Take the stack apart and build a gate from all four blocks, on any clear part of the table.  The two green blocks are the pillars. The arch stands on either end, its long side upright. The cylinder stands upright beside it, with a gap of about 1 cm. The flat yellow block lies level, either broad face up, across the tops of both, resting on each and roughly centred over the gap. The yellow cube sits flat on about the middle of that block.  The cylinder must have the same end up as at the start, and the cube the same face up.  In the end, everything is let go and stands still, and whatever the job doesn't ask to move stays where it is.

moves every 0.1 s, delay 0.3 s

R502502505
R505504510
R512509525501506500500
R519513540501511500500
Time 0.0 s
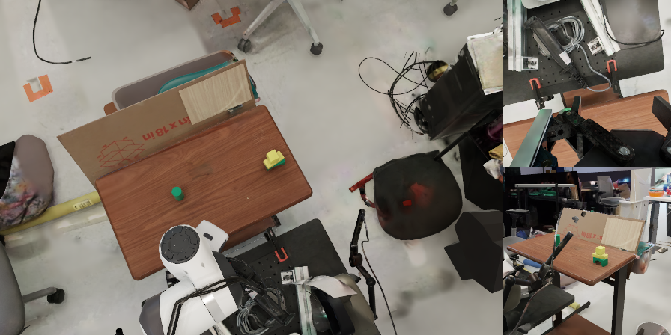C573 R471784265502599489402499478088e535680179

R528520558501519499500
R534525569501525498500
R535528577501530497500
R535529581501532497500
R534529583500533498500
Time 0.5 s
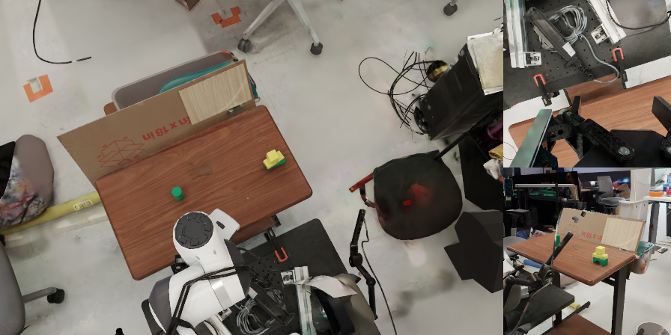C573 R477789278499600492400499493088e529677186

R533529584500533498500
R534530585500533498500
R534530586501533497500
R534531586501533497500
R534531586501533498500
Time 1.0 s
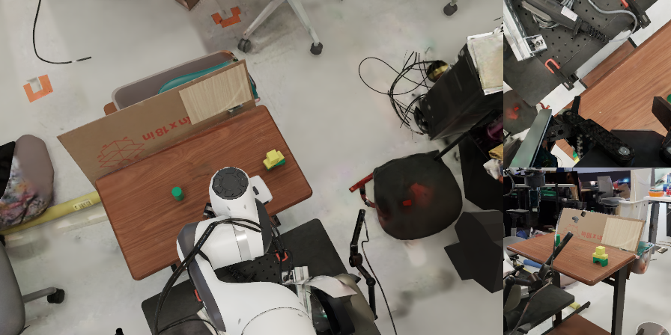C573 R491798305498600495406500533088e520673209

R534531586501533498500
R535531585501533498500
R533529580501531498500
R530527574501528498500
R525522563501521498500
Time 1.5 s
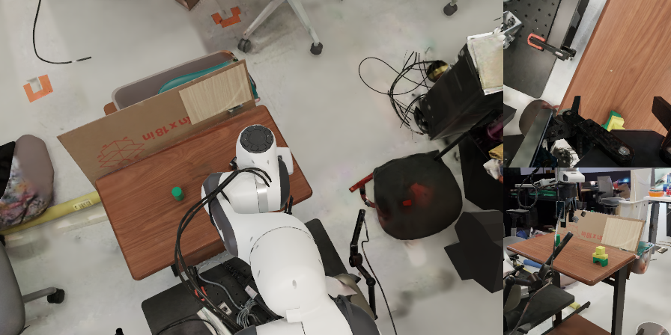C573 R504809334498600498427500568088e519677236

R521518554501516498500
R515512540501510498500
R512507529501506498500
R508503518500503498500
R506500511
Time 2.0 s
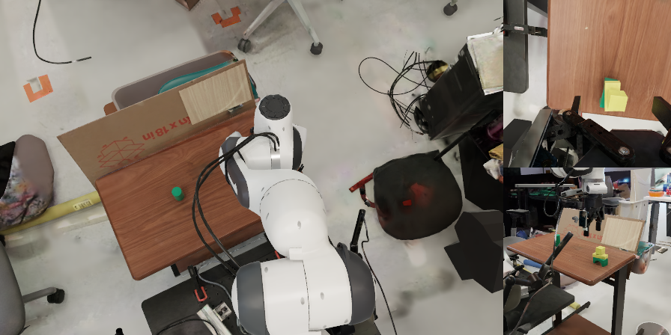C573 R512817355499600500447500585088e519685255

R505498507
R505497504
R505497503
R504498501
R503499500
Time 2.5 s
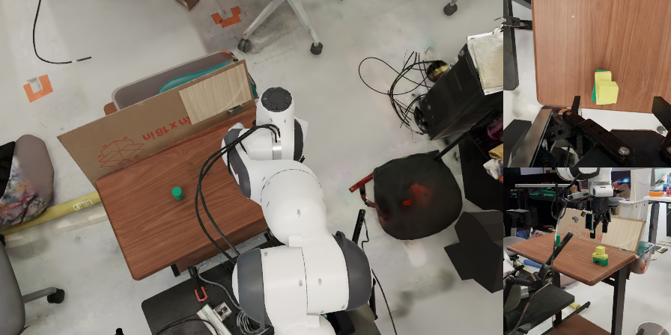C573 R513819359499600500449499586088e519688259

hold
hold
hold
hold
hold
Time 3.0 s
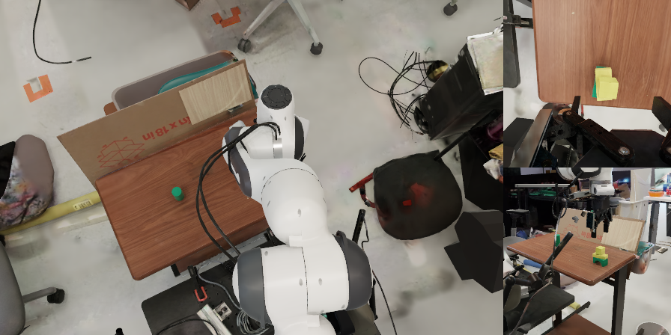C573 R514818359500600500449500586088e520689260

hold
R501504500
R502509500500501500500
R503520500500503500500
R504529501501505500500
R503532503502504501500
R502531504502503501500
R500524503
R499516504
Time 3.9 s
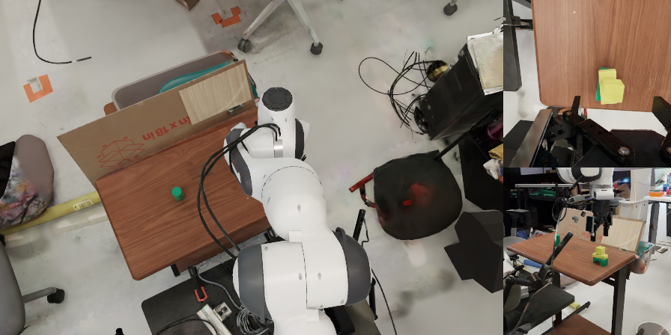C573 R515824358501600498452502588088e520690262

R498508505
R498502505
R498500505
R498500504
R499500503502501501460
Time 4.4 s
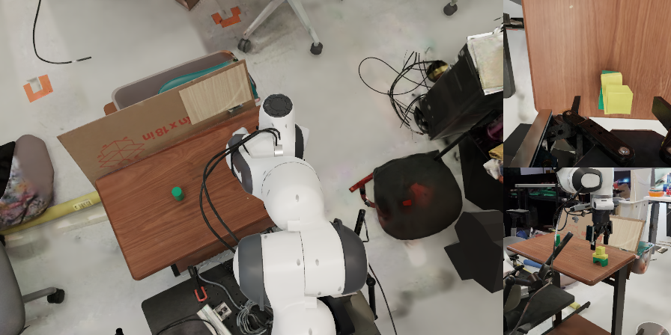C573 R516831358501600498453502588088e520693265

R499501503502501501460
R499501502502501501460
R498501501501500501460
R498501499501500501460
R498501498500500501460
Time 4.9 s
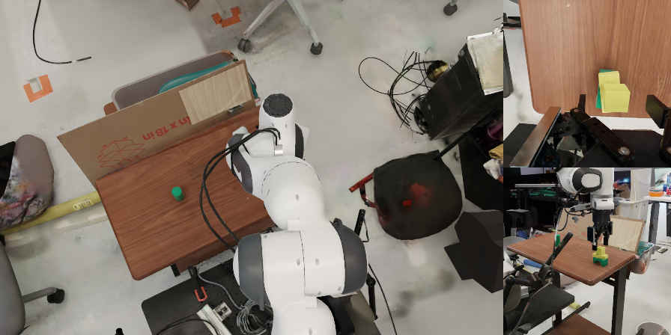C573 R516831359501600499453501588067e520694266

R499500498500500500460
R499500498500500500461
R499495498500500500470
R499490498500500500471
R492479495500500500471
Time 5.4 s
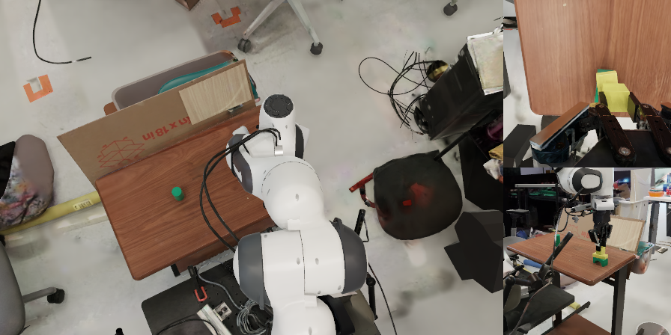C573 R516831360500600500454500589029e519694266

R486469493500500500471
R467475485500501500490
R452486475499503500490
R443499469498504499490
R442509468498504499490
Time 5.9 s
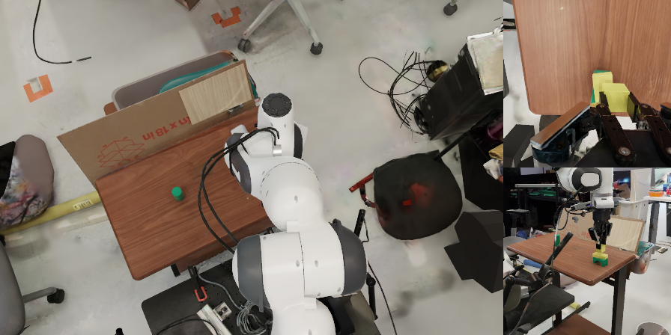C573 R512827361499600501454498589029e518693264

R451515474499503499490
R460519480500503499490
R474523487
R483527492
R491527496
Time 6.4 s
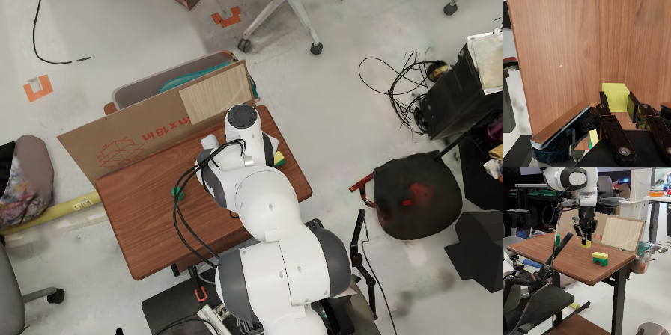C573 R491831351499600499457500590029e512692262

R496525499
R499518501
R499512503
R499505503
R499501504
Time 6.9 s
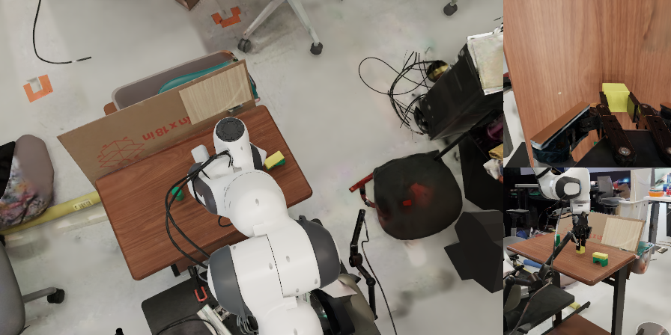C573 R487840348499600499459500591029e509694265

R499499504
R499499504
R499499504
R499499504
R499499504
R499500503
R499500502
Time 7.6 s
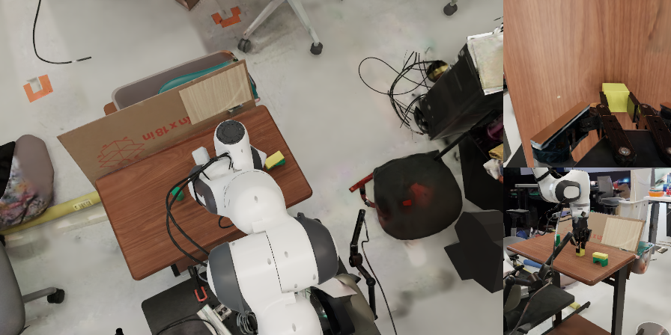C573 R487842348499600500459500591029e508696266

hold
hold
hold
hold
hold
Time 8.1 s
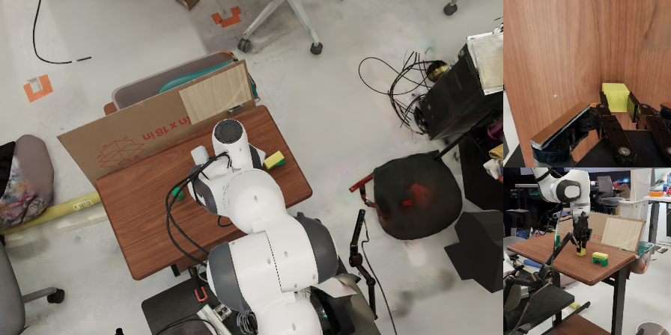C573 R487841349500600501459500591029e508696266

R501498498
R501496499
R501497499500501500540
R500498499500501501540
R501498499500501501540
R501498499500500501540
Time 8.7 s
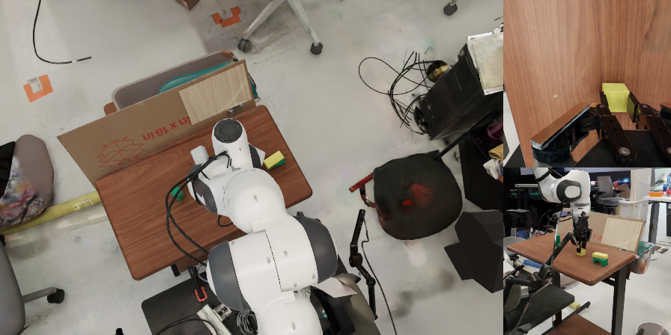C573 R487841349500600500459500591029e508696266

R501494499500500501540
R501489499500500501534
R504477500500500500525
R507465500500500500516
R526462505500496501508
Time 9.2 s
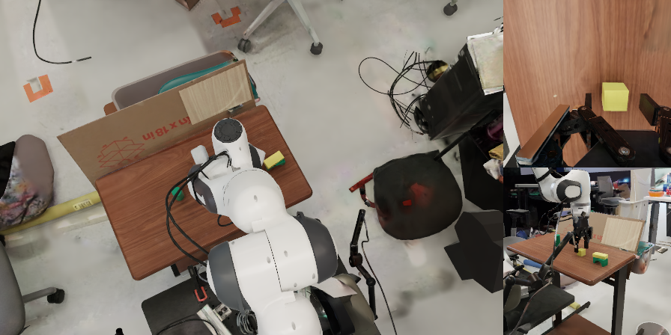C573 R487841349500600500459500591072e509695266

R545464510500492501500
R561475514500489501500
R568486516500487501500
R562498515499487501500
R552506513499488501500
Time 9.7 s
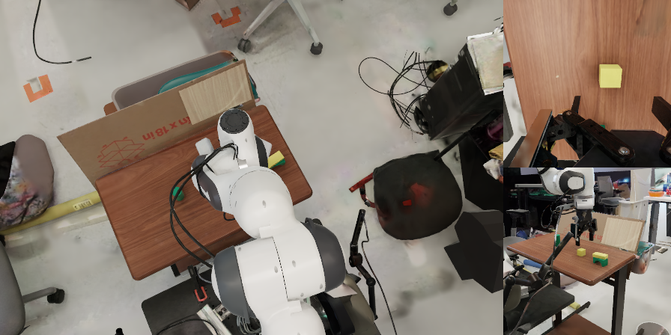C573 R496831353501600500456500590088e512693263

R534515510499490501500
R521523508500492501500
R509523506500494501500
R503520506501495501500
R501513506501496501500
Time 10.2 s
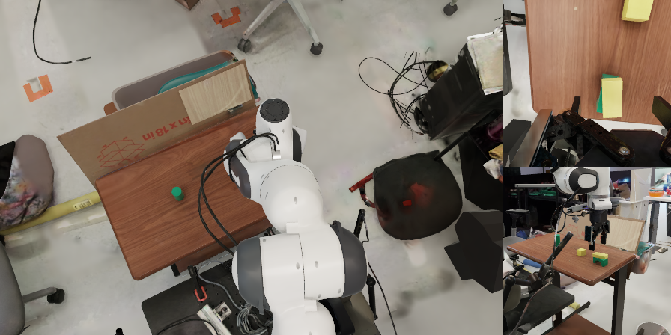C573 R516832357501600499447501585088e519693265

R501507506502497501500
R501503506502497501500
R501501506502497501500
R501501505502497501500
R501502504502497501500
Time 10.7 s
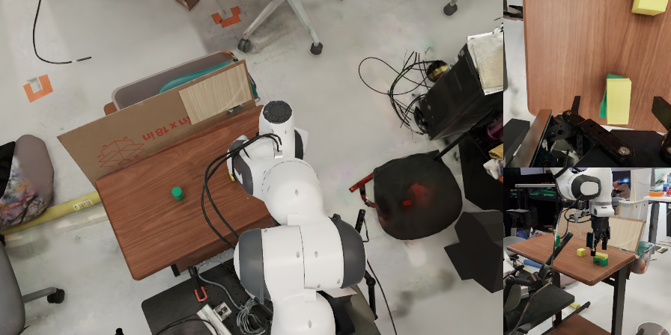C573 R516837357501600498445502584088e520696268

R501502503
R500502502
hold
hold
hold
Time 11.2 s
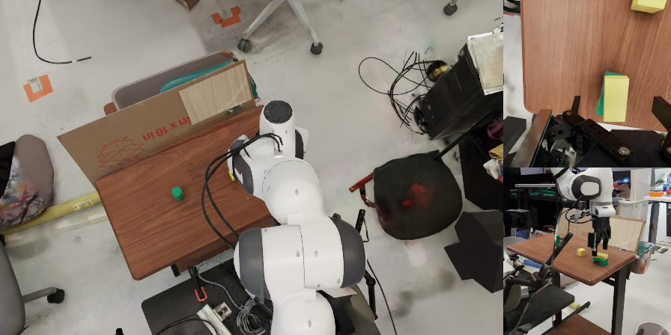C573 R517837358501600499443501582088e520696268

hold
hold
hold
hold
hold
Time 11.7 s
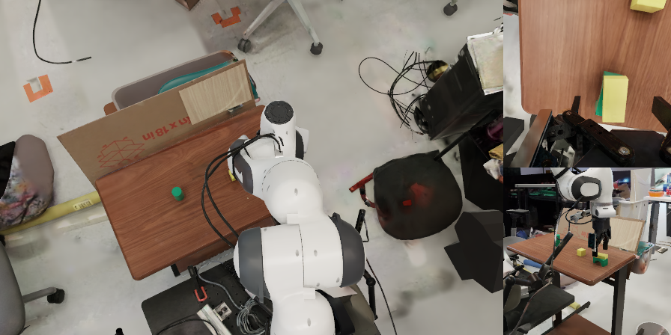C573 R516837359500600500443500582088e520696269

R501500499500501500460
R500500499500501500460
R500500499500501500460
R500500499500500500460
R500500499500500500460
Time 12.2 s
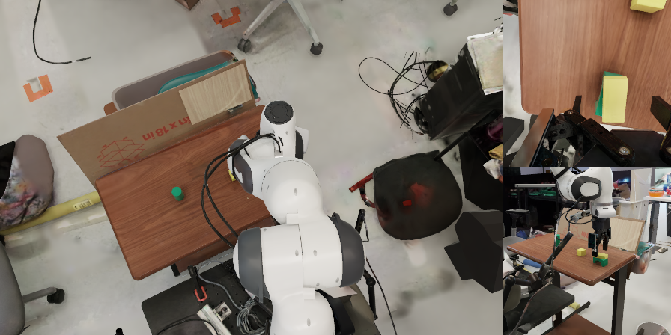C573 R516837359500600500443500582076e519696269

R500500499500500500460
R500500499500500500460
R500500499500500500461
R500494499500500500470
R500489499500500500472
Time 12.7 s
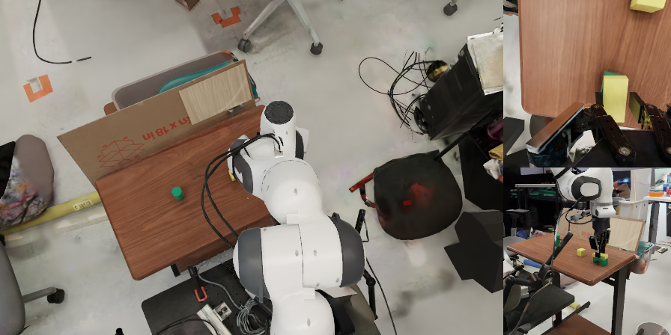C573 R516837359500600500443500582030e519696269

R493477494500501500472
R485465488500502500472
R465468472499505500490
R449474457499508500490
R437485445498510500490
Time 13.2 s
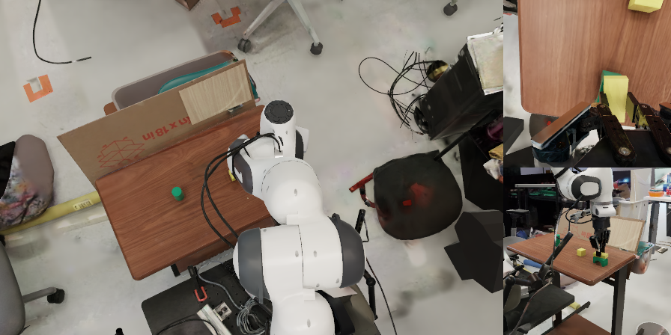C573 R515835359500600501443499582028e518695267

R433493440498510500490
R438497444499510500490
R443498449500510500490
R453504457501510500490
R461510464501509500490
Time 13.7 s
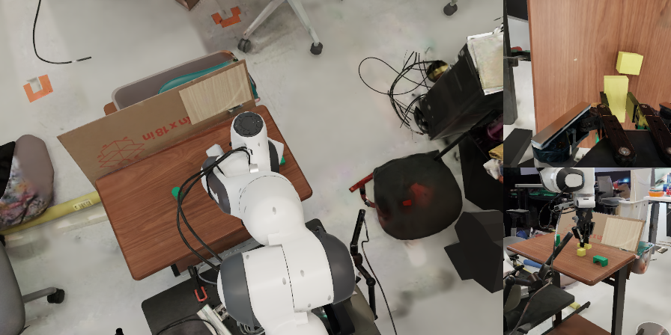C573 R493831344500600499450501587028e512689259

R473519474501507500490
R483525482501506499490
R492527491501505499490
R496528498500503499490
R499522502
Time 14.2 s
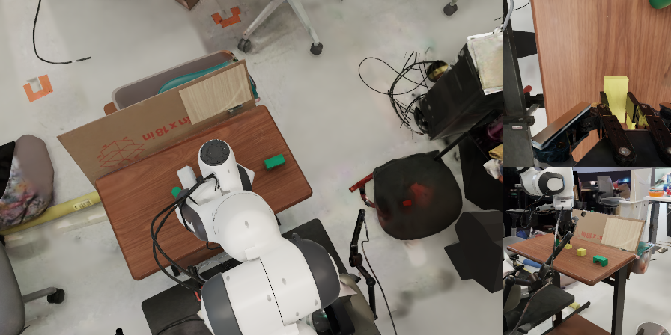C573 R478835331499600499457500590028e507687255

R500517504
R499509506
R499504507
R498501507
R498501507
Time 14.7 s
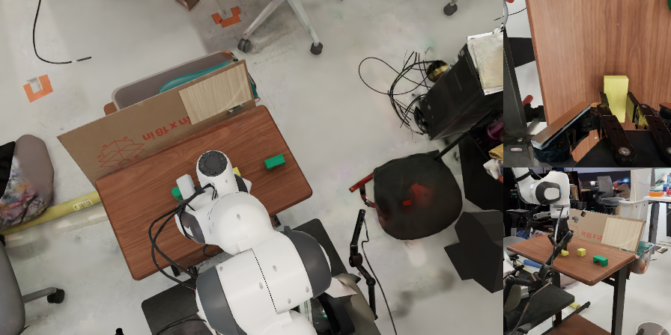C573 R477844328499600499459501591028e504690258

R498501507
R499501506
R500502504
R500502501
hold
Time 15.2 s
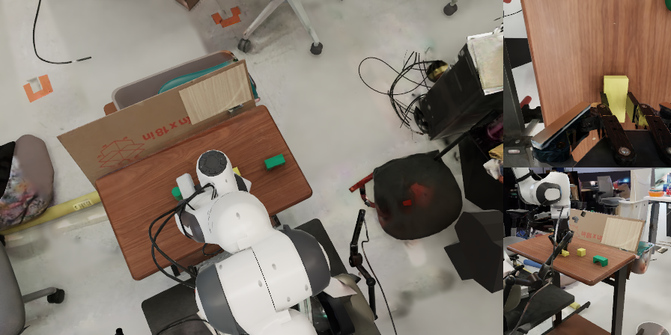C573 R477844329499600500460500592028e504691259

hold
hold
hold
R501498499
R501498499
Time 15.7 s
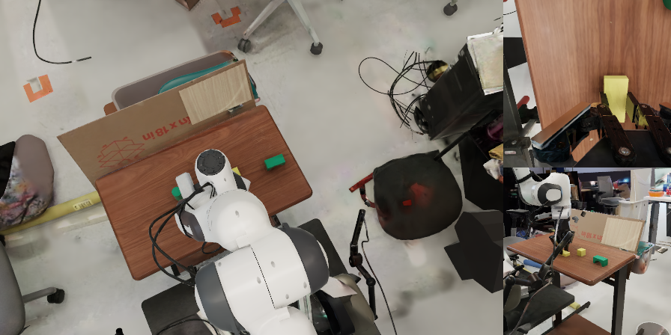C573 R476844330500600500460500592028e504691260

R501498499
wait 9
R500500499500500500540
R500501499500500500540
R500501499500500500540
R500501499500500500540
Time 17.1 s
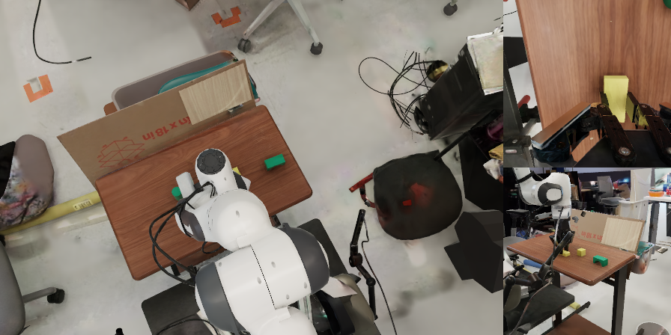C573 R477844330500600499460501592028e504691260

R500497499500500500540
R500492499500500500535
R503479501501500499526
R506468504502500497518
R520467514505500489509
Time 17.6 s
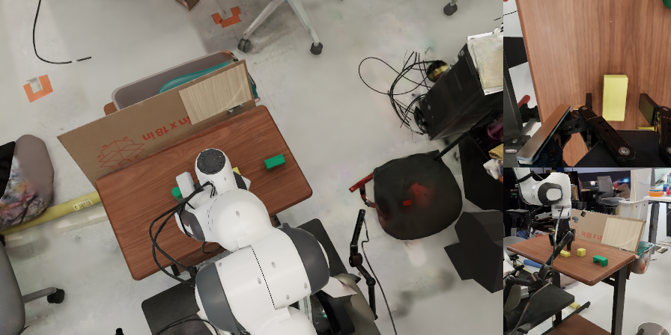C573 R477844330500600499460501592067e504691259

R533471523509501480500
R542482531511502474500
R544492536513502471500
R543500539513502471500
R542505542513501471500
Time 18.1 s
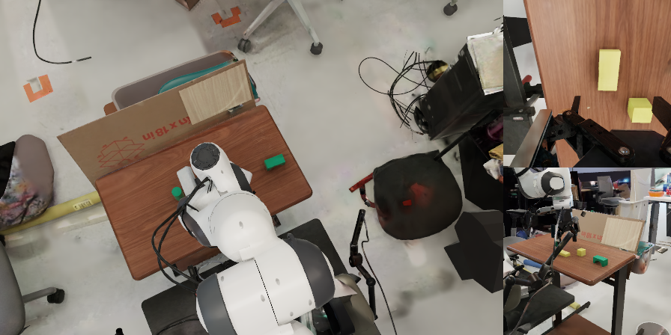C573 R484834335513599505459501591088e504688254

R537510540512501473500
R532511539511501475500
R525513534509500481500
R521513531507499485500
R514514524505499491500
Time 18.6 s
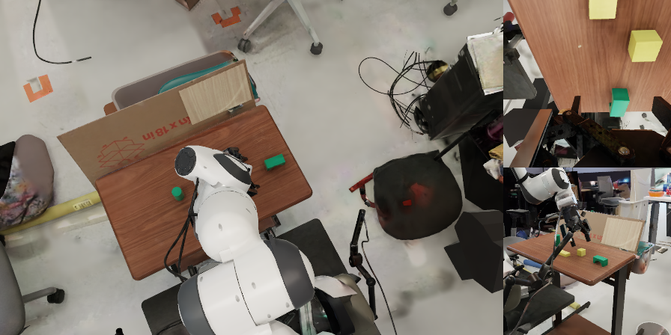C573 R504831347549585519462501593088e496691255

R509513518503499495500
R503511513502499497500
R498508510
R495507508
R495506506
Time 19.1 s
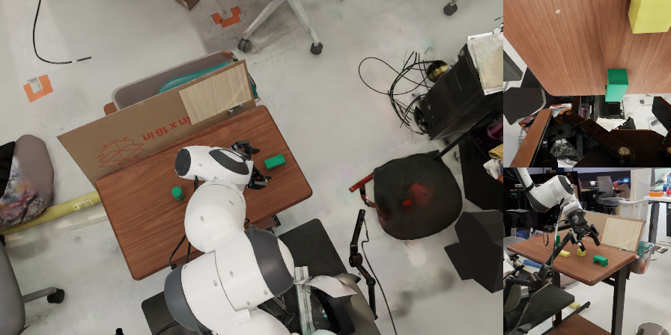C573 R511833353559577523463501593088e490697259

R495507506
R495507505
R495506505
R496505504
R497504503
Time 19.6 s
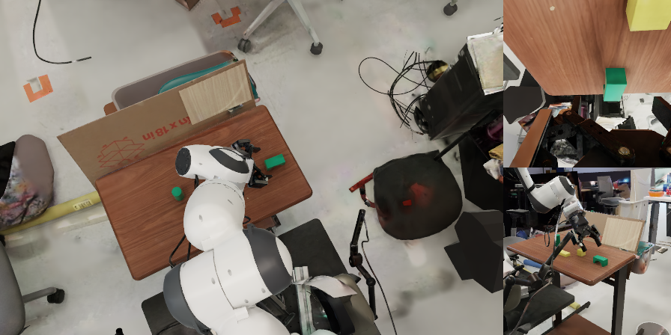C573 R511834354560577523463501593088e489698260

R499502502
hold
hold
hold
hold
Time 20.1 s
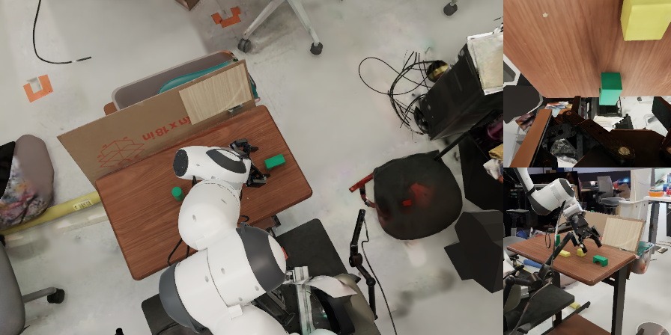C573 R510835356560576525462500592088e487700261

R499499498
R499499498
R499499498
R499499498
R499499498
R499499498
R500499498
R499499498
R499499498
R500499498
R500499498
R500500498
R500500497
R503504498
R505506499
R510513502499499500500
R514519505
R516522508
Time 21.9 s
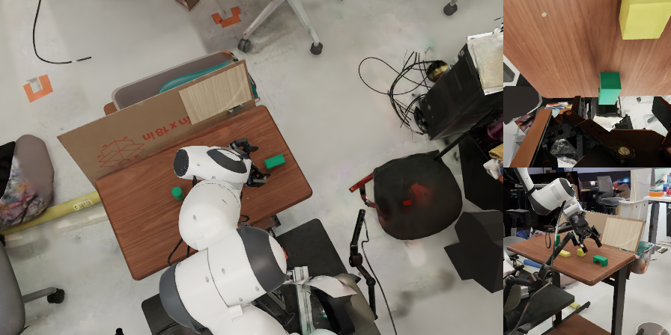C573 R510835355560576525462500592088e488700261

R517523510
R513520510
R510516511501497498500
R506511512501497498500
R504508512501497498500
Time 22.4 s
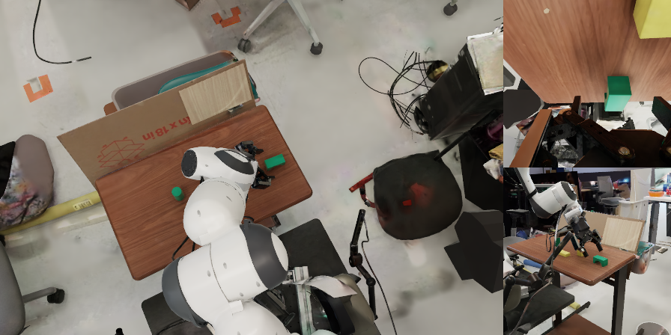C573 R514840355558578523463500593088e488701263

R504505512501498498500
R504505512501498498500
R504505512501498498500
R504505512501498498500
R504505511501498498500
R503504508
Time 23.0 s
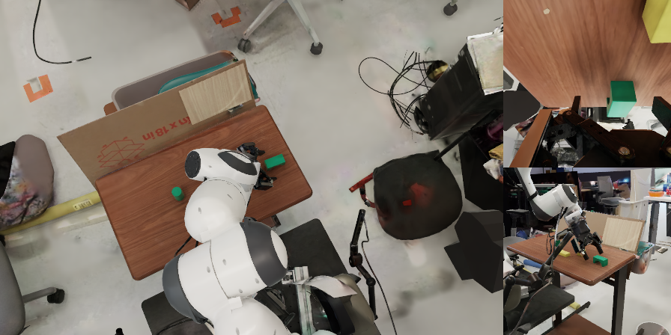C573 R515842355558578523462501593088e488703264

R502503505
R500501502
hold
R499498499
R499498498
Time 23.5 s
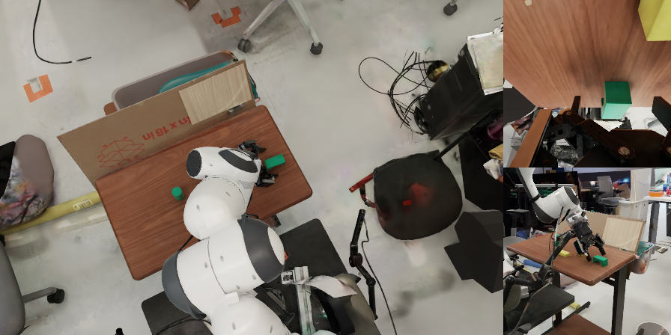C573 R516843358559577525460501592088e487705266

R500498498
R500498498
R500498498
R499498498
R499498498
R499498498
R499498498
R499498498
R500498498
R500498498
R501499498
R501499497
R501500497
R500500498
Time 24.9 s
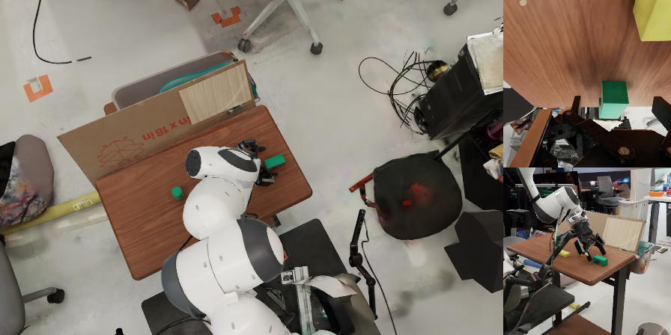C573 R515843358559577525460500592088e487705266

hold
hold
hold
hold
R500500500500500500460
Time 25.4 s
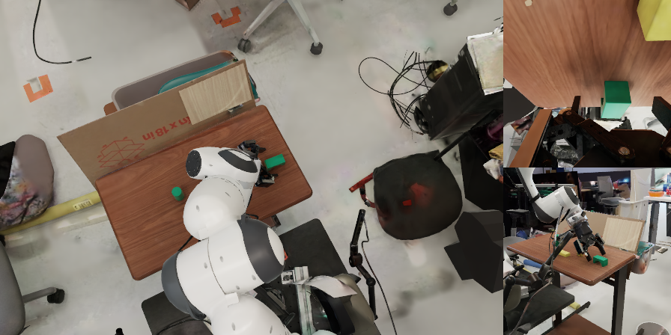C573 R516843358559577525460500592088e487705265

R500500500500500500460
R500500500500500500460
R500500500500500500460
R500500500500500500460
R500500500500500500460
R500500500500500500460
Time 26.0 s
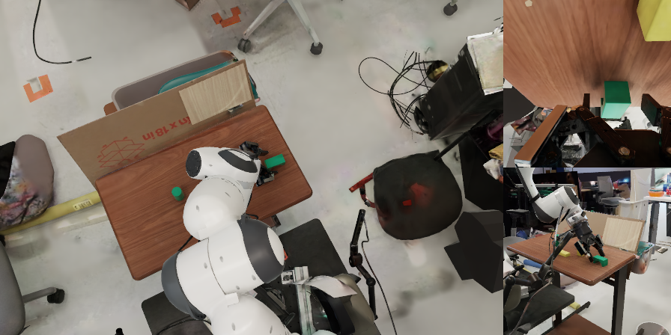C573 R516843358559577525460500592058e487705265

R500500500500500500461
R500495500500500500470
R500490500500500500471
R500475500500500500471
R500461499500500499471
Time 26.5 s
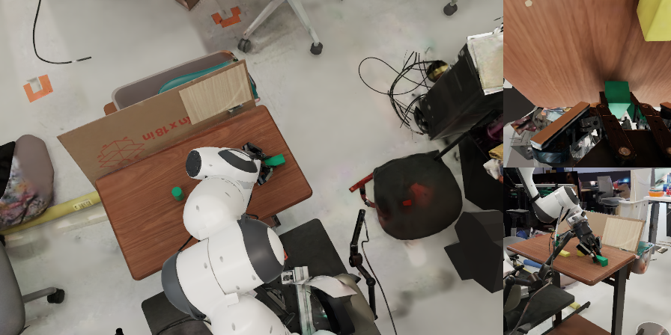C573 R516843358559577525460500592029e487704265

R490451495496500507490
R480447490492499515490
R469457483487499524490
R461469479484499530490
R457482477483498533490
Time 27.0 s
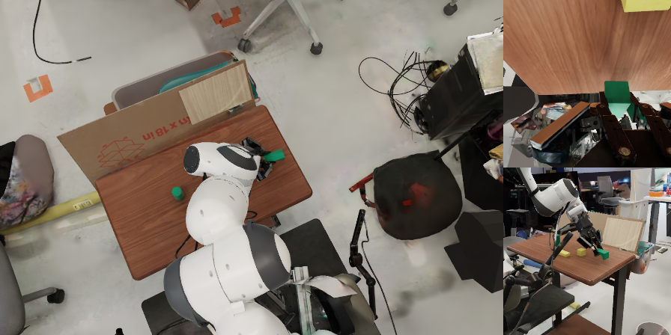C573 R514834359557578526461498592029e491699262

R454491478483498534490
R453497479483497534490
R451499481484497534490
R451500482484497534490
R450498484485497534490
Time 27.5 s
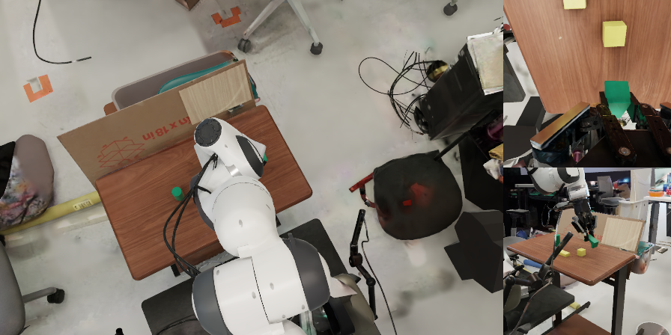C573 R497823352520598509462499593029e505688256

R449497487485498535490
R448497490485498536490
R448501492486498536490
R449507495486498535490
R452515498487499534490
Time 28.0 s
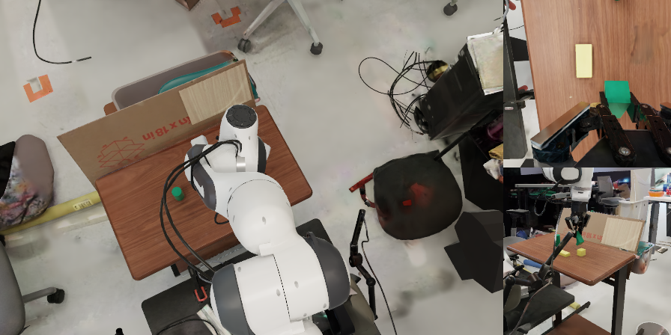C573 R480823343479597490461502592029e512688257

R455520500488499532490
R460522503489500530490
R464521505490500528490
R466522507493501524490
R468522507495501521490
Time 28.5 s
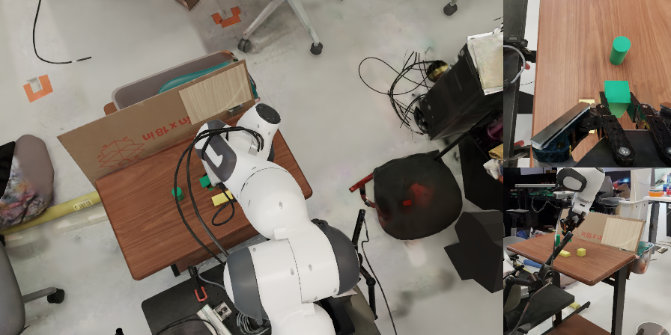C573 R465826336447581474459503591029e516693265

R470520508497502515490
R473518508499502511490
R478513509500502509490
R483509511501502507490
R488506513501503506490
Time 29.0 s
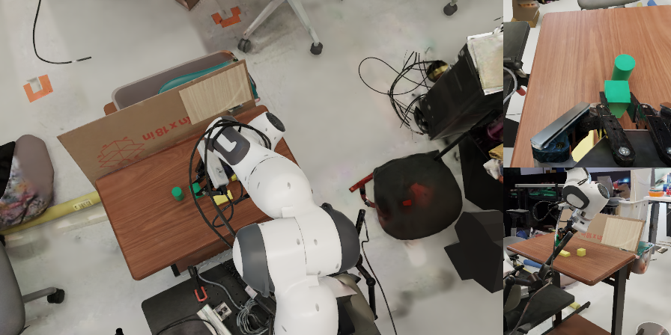C573 R457834333435568467458503591029e519701273

R491505515501503505490
R492504515502503505490
R492504515502503505490
R493504514501503505490
R493504514501503505490
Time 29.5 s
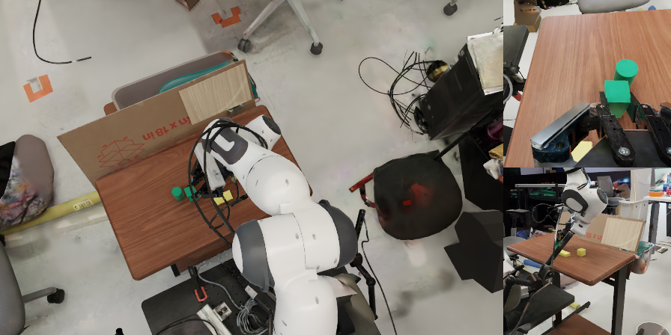C573 R454835332434567466457503590029e518704275

R494505512501502504490
R496504508501501503490
R498502505
R500500502
hold
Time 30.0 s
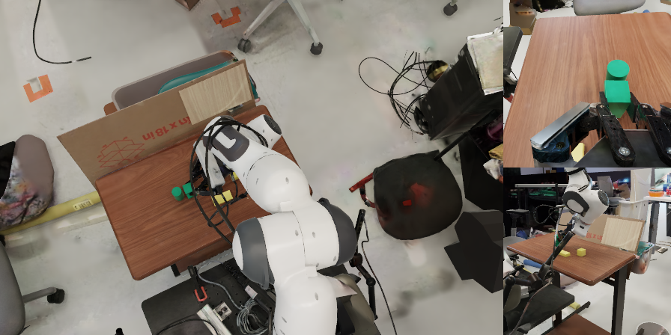C573 R453836335431565468459501591029e519705276

R501498499
R500498498
R500498498
R501499498
R501499498
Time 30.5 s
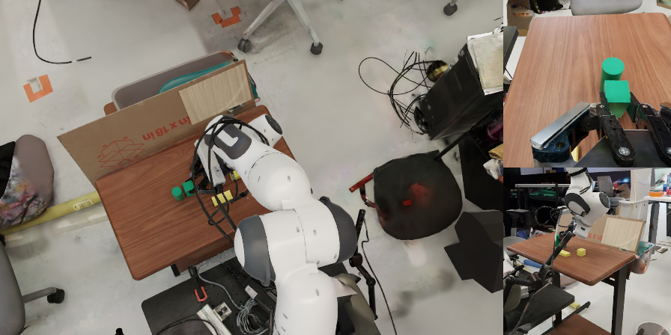C573 R452836336430564469459500591029e519707277

R501499498
R501499498
R501499498
R501499498
R501499498
R501499498
R501499498
R501499498
R501499498
R501500498500500499540
R501501498500500499540
R501501499500500500540
R501502500500500500540
R503497502500500500540
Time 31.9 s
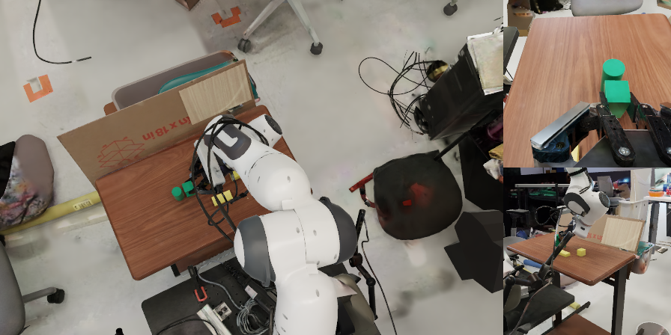C573 R452836335430564468459500591037e519706277

R505491503500500500534
R514482503502501496525
R521475503503500492517
R530480497506500482508
R536489492510501474500
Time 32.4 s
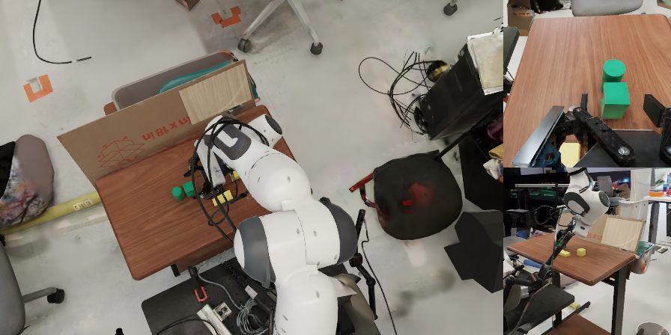C573 R453835336430564469459499591081e519704275

R536501486512501467500
R534508480513501465500
R532514479513501464500
R531517480514501465500
R528519484513501468500
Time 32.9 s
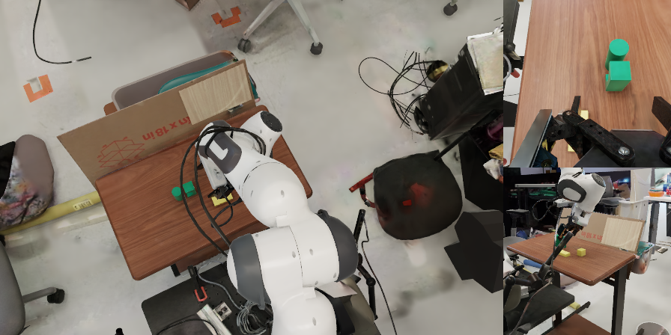C573 R465832336452585479459499591089e515695266

R524519487512502471500
R517520492510502477500
R512520496508502481500
R507519499505501488500
R505519503503501493500
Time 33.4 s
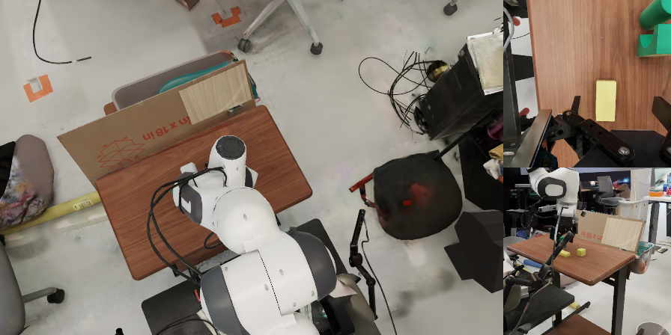C573 R475839330490599495459500591089e505689257

R503516506501501496500
R504513507
R502510507
R500508507
R499507507
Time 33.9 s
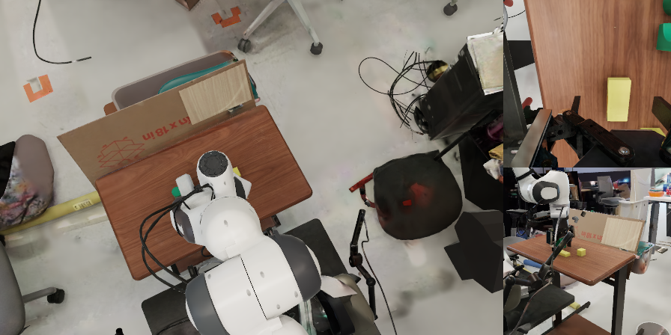C573 R477843328498600499461500592089e500690256

R499507507
R498507507
R498506507
R499505505
R499502503
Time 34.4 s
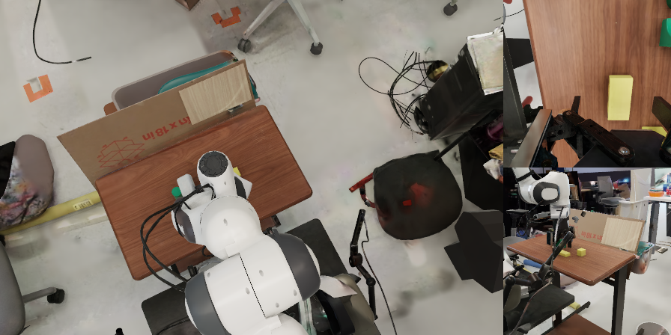C573 R477843328499600500461500592089e500690257

hold
hold
R500498498
R501498498
R501498498
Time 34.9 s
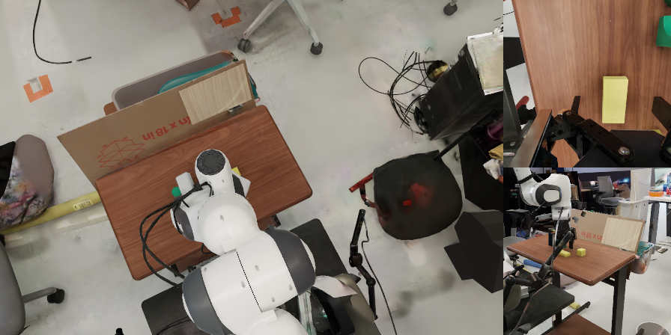C573 R477845330500600500461500592089e499692258

R501498498
R501498498
R500498498
R500498498
R500498498
R500498498
R500498498
R500498498
R500498498
R501498497
R501499497
R501499497
hold
R500500499500499500460
R500501500500499500460
R500501500500499500460
R500501501500499500460
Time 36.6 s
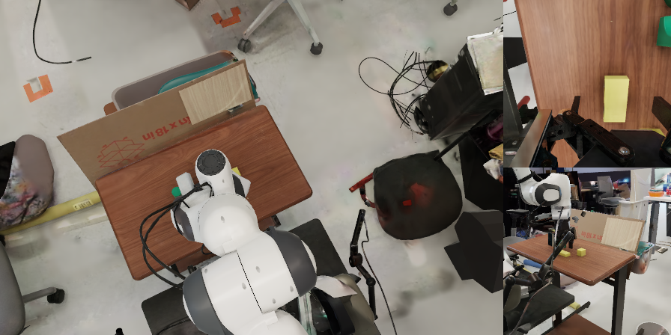C573 R477845330500600500461500592086e499692258

R500501501500499500460
R500501501500500500460
R499501501500500500460
R499501501500500500461
R499495501500500500470
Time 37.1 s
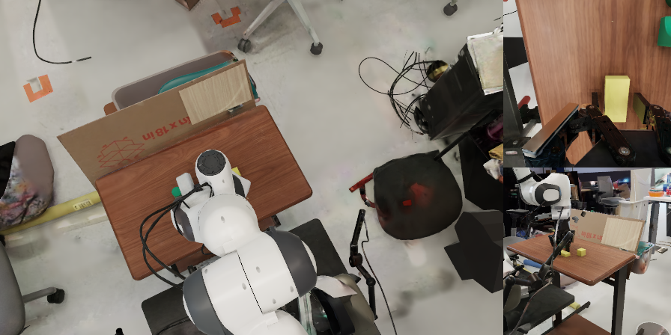C573 R477845330500600500461501592040e499692258

R499490501500500500472
R499474501500500500472
R499459501500500500472
R489444502
R478433503
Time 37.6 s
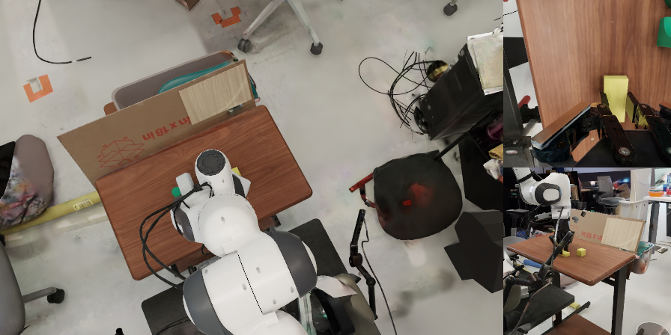C573 R477843330500600499460501592028e500690256

R461444504
R448459506
R444480508
R444497510500501500490
R452510512
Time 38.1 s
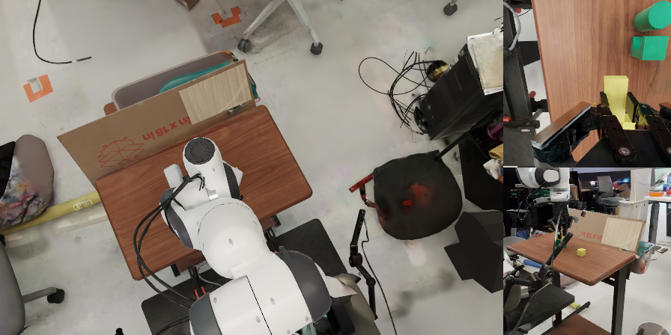C573 R468823330500600500459500591028e502684248

R459519514
R471526514
R479529512499503499490
R487526511500503499490
R490521510
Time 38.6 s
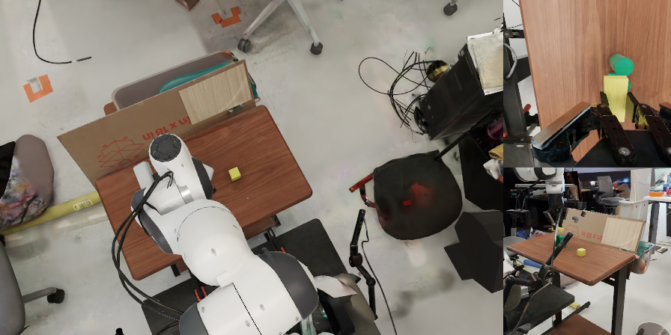C573 R451822331499600500457500590028e498686248

R491514510
R491509510501503501490
R491507509502503501490
R492507509502502501490
R493507507
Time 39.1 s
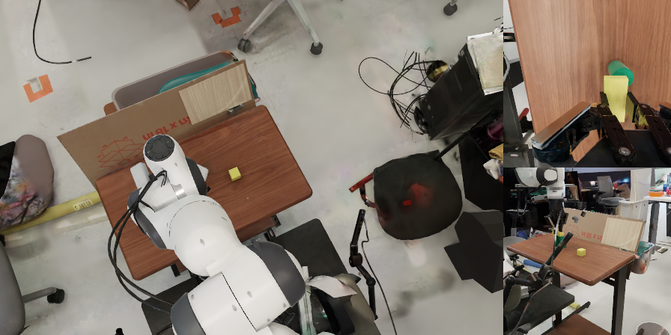C573 R450827332501600498458502591028e494689251

R495506504
R497504502
R499501501
hold
hold
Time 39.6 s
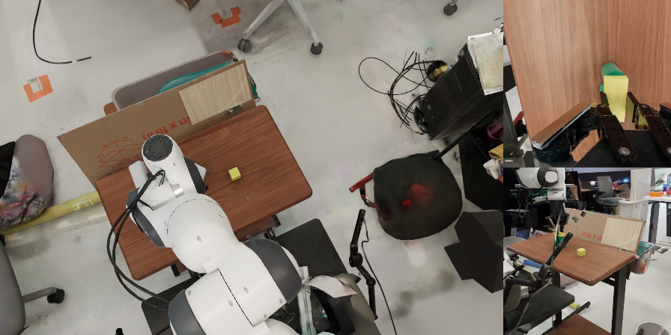C573 R448829334500600500459500591028e493690253

hold
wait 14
R500500499499500500540
R500501499499500500540
R501501499499500500540
R501501499499500500540
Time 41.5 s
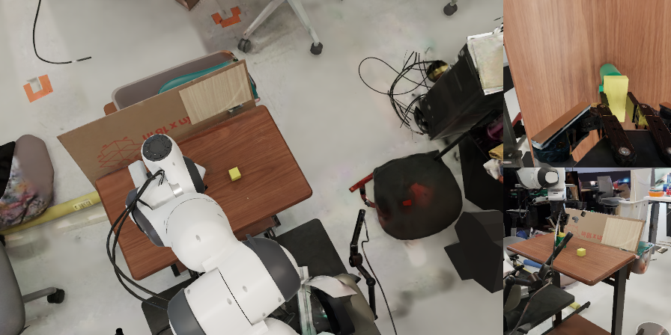C573 R448829334500600500459500591028e493691253

R501495499499500500540
R501489499499500500535
R510478502499500500526
R519469505499500500518
R543482512499499500509
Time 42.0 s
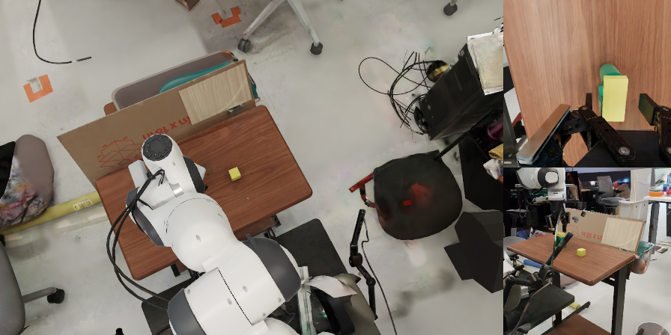C573 R448829334500600501460500591071e494690253

R562499518
R576518521
R579530524
R569535524
R558539524500497500500
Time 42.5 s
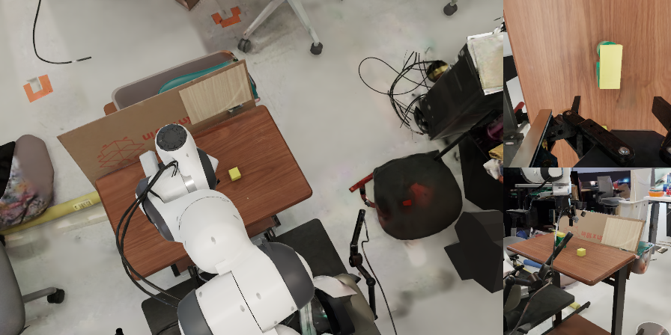C573 R463824340500600501461499592088e499688253

R539541519500497500500
R525543515500497500500
R510536511500497500500
R501530510500497500500
R496520510
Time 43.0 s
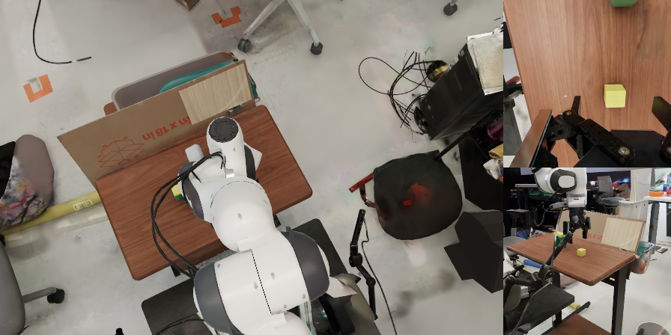C573 R485833346500600500461500592088e503691259

R494512510
R495508509
R496506509
R496507508
R496507507
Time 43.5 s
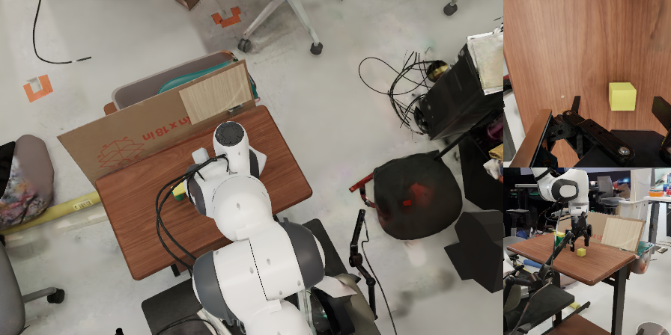C573 R487841347500600500460500592088e502695263

R497507506
R498506504
R499504503
hold
hold
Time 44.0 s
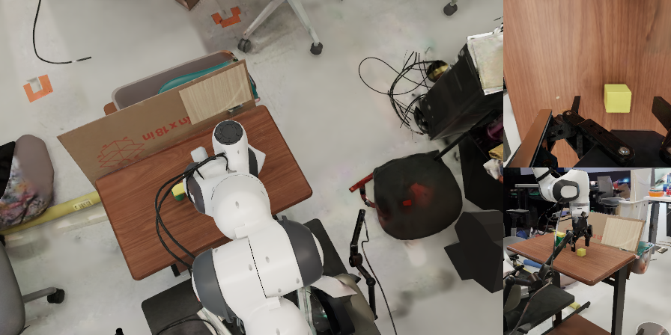C573 R486842348500600500459500591088e502696264

R500498499
R500498499
R501498498
R500498498
R500498498
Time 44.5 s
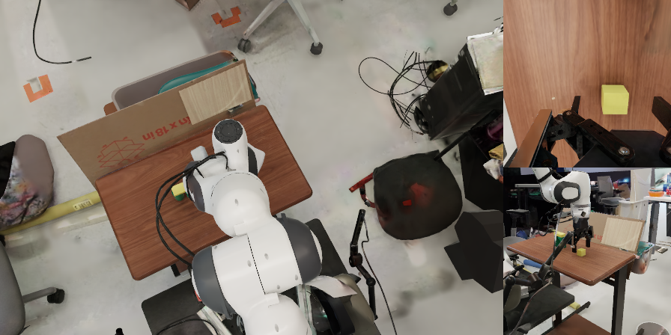C573 R486843349500600500458500591088e502697265

R500498498
R500498498
R500498498
R500498498
R500498498
R500498498
R500498498
R501498498
R501499498
R501499498
R501500498
hold
R500500499499500500460
R500500499500500500460
R500500500500500500460
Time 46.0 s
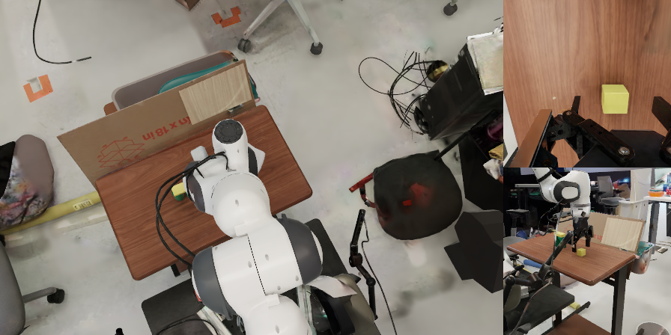C573 R486842349500600500459500591088e502697265

R500500500500500500460
R500500500500500500460
R500500500500500500460
R500500500500500500460
R500500500500500500461
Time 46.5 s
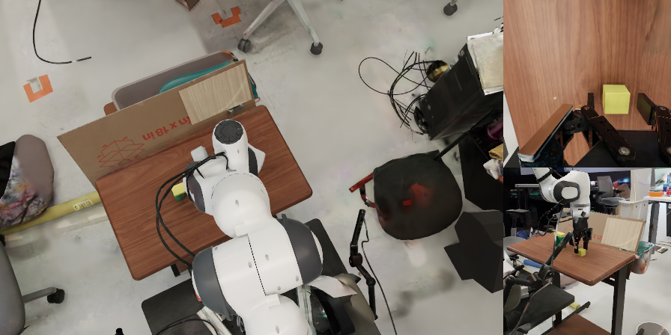C573 R486842348500600500459500591049e502697265

R500495500500500500470
R500490500500500500471
R498476499500500500471
R496463497499500499471
R480453491
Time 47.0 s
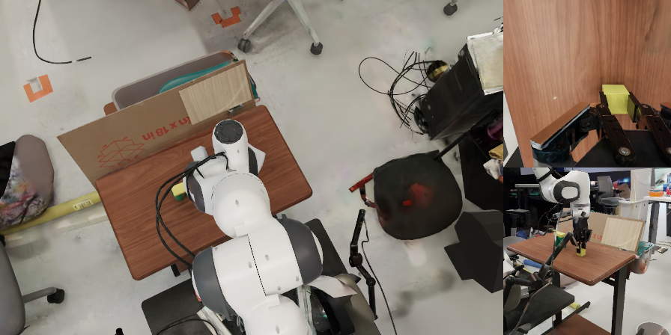C573 R486842349499600500459500591030e502695264

R465447484
R450452478
R442460473501501497490
R444468473501502497490
R449474476501502497490
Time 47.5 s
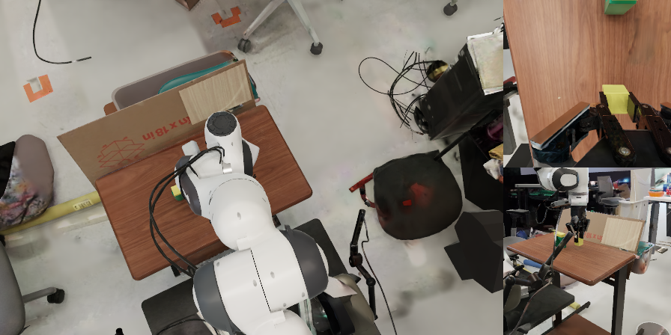C573 R479829347497600499458500591030e503691258

R456481480501503496490
R461486484501503496490
R468499489501503496490
R474509493501502497490
R485517499501502497490
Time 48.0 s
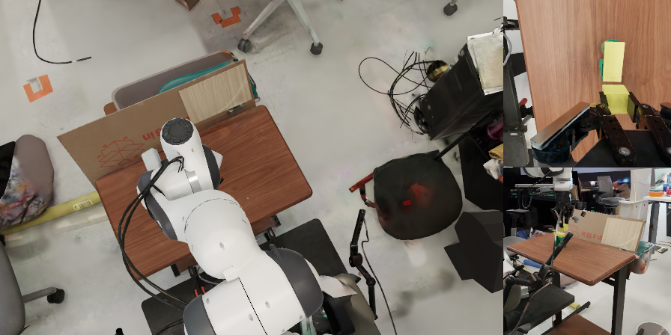C573 R455816336497600499458500591030e500685248

R493523504501502497490
R498523508502502497490
R498521511503502497490
R497516511503502497490
R497512511503502498490
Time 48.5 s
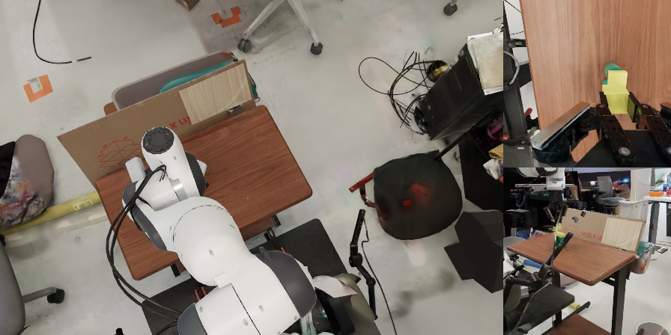C573 R449819331498600497458502591030e498685247

R496508511503502498490
R496507511503502498490
R496507511503502498490
R496507511503502498490
R497506510503501498490
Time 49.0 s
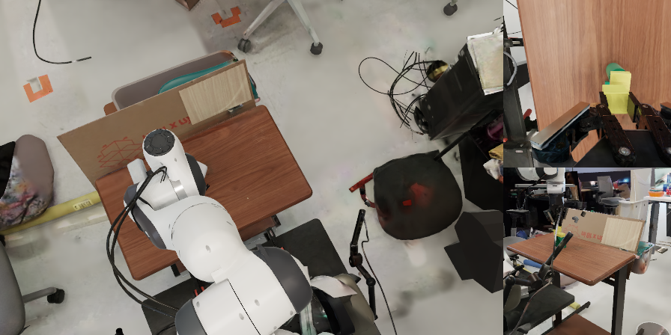C573 R449821331498600497458502591030e496687249

R497505508
R499503506
R500501503
R501499502
R502498500
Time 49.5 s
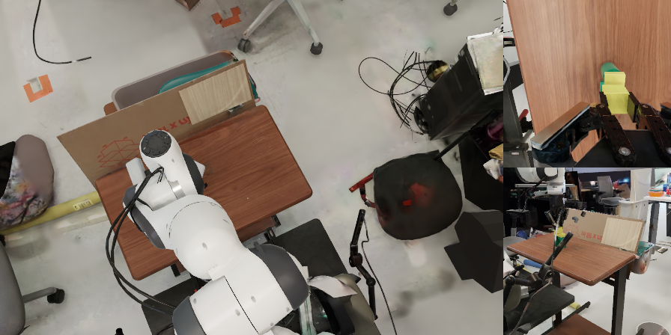C573 R448823333500600500459500591030e495688250

R502498500
R502499499
R501499498
R501499498
R501499498
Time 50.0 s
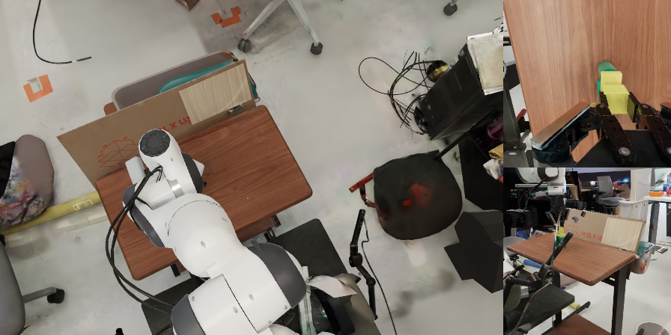C573 R448823334500600500459500591030e495688250

R501499498
R501499498
R501499498
R501499498
R501499498
R501499498
R501499498
R501499498
R501500498499500500540
R501500498499500500540
R501500498500500500540
R501500499500500500540
R500494499500500500540
R500488500500500500533
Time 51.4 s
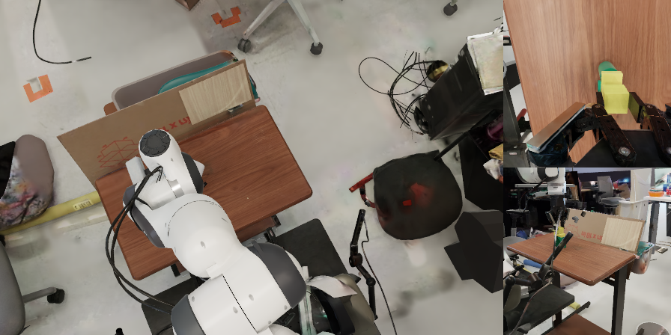C573 R448823334500600500459500591046e495688250

R503474493500500500525
R506462487499500500516
R513461470499500500508
R519464456
R522475451
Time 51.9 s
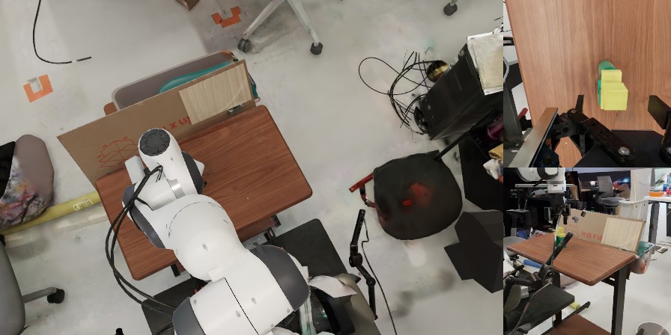C573 R448818333500600500459500591089e497686247

R522483452
R517490463
R513493474
R507496487
R503498495
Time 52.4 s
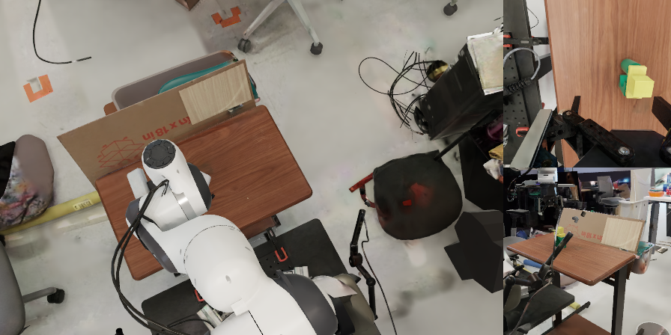C573 R454809319500600498458501591089e505679236

hold
R498500503
R498500505
R497500505
R497500505
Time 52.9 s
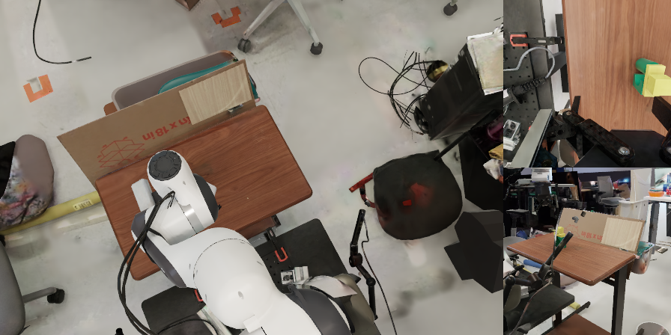C573 R457808314500600498458502591089e509676232

R498500503
R499500502
R499501502
hold
hold
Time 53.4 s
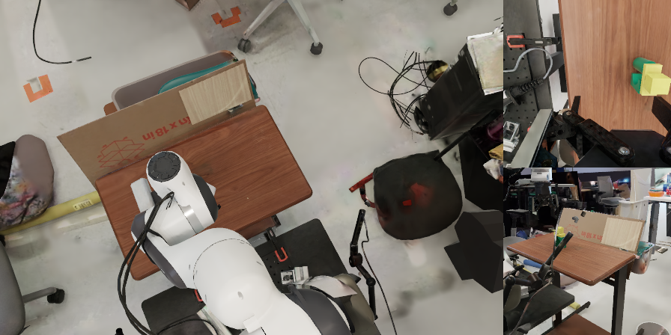C573 R456808315500600499459500591089e509676232

hold
hold
hold
hold
hold
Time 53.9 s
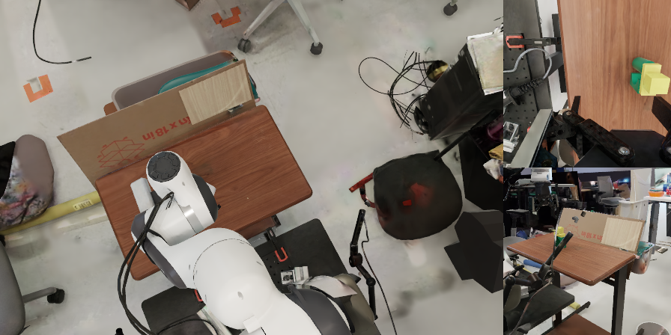C573 R456808315500600500459500591089e509676232

hold
hold
hold
hold
hold
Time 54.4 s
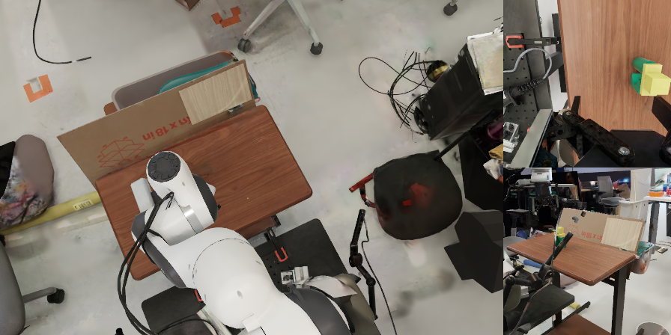C573 R456808315500600500459500591089e509677232

done
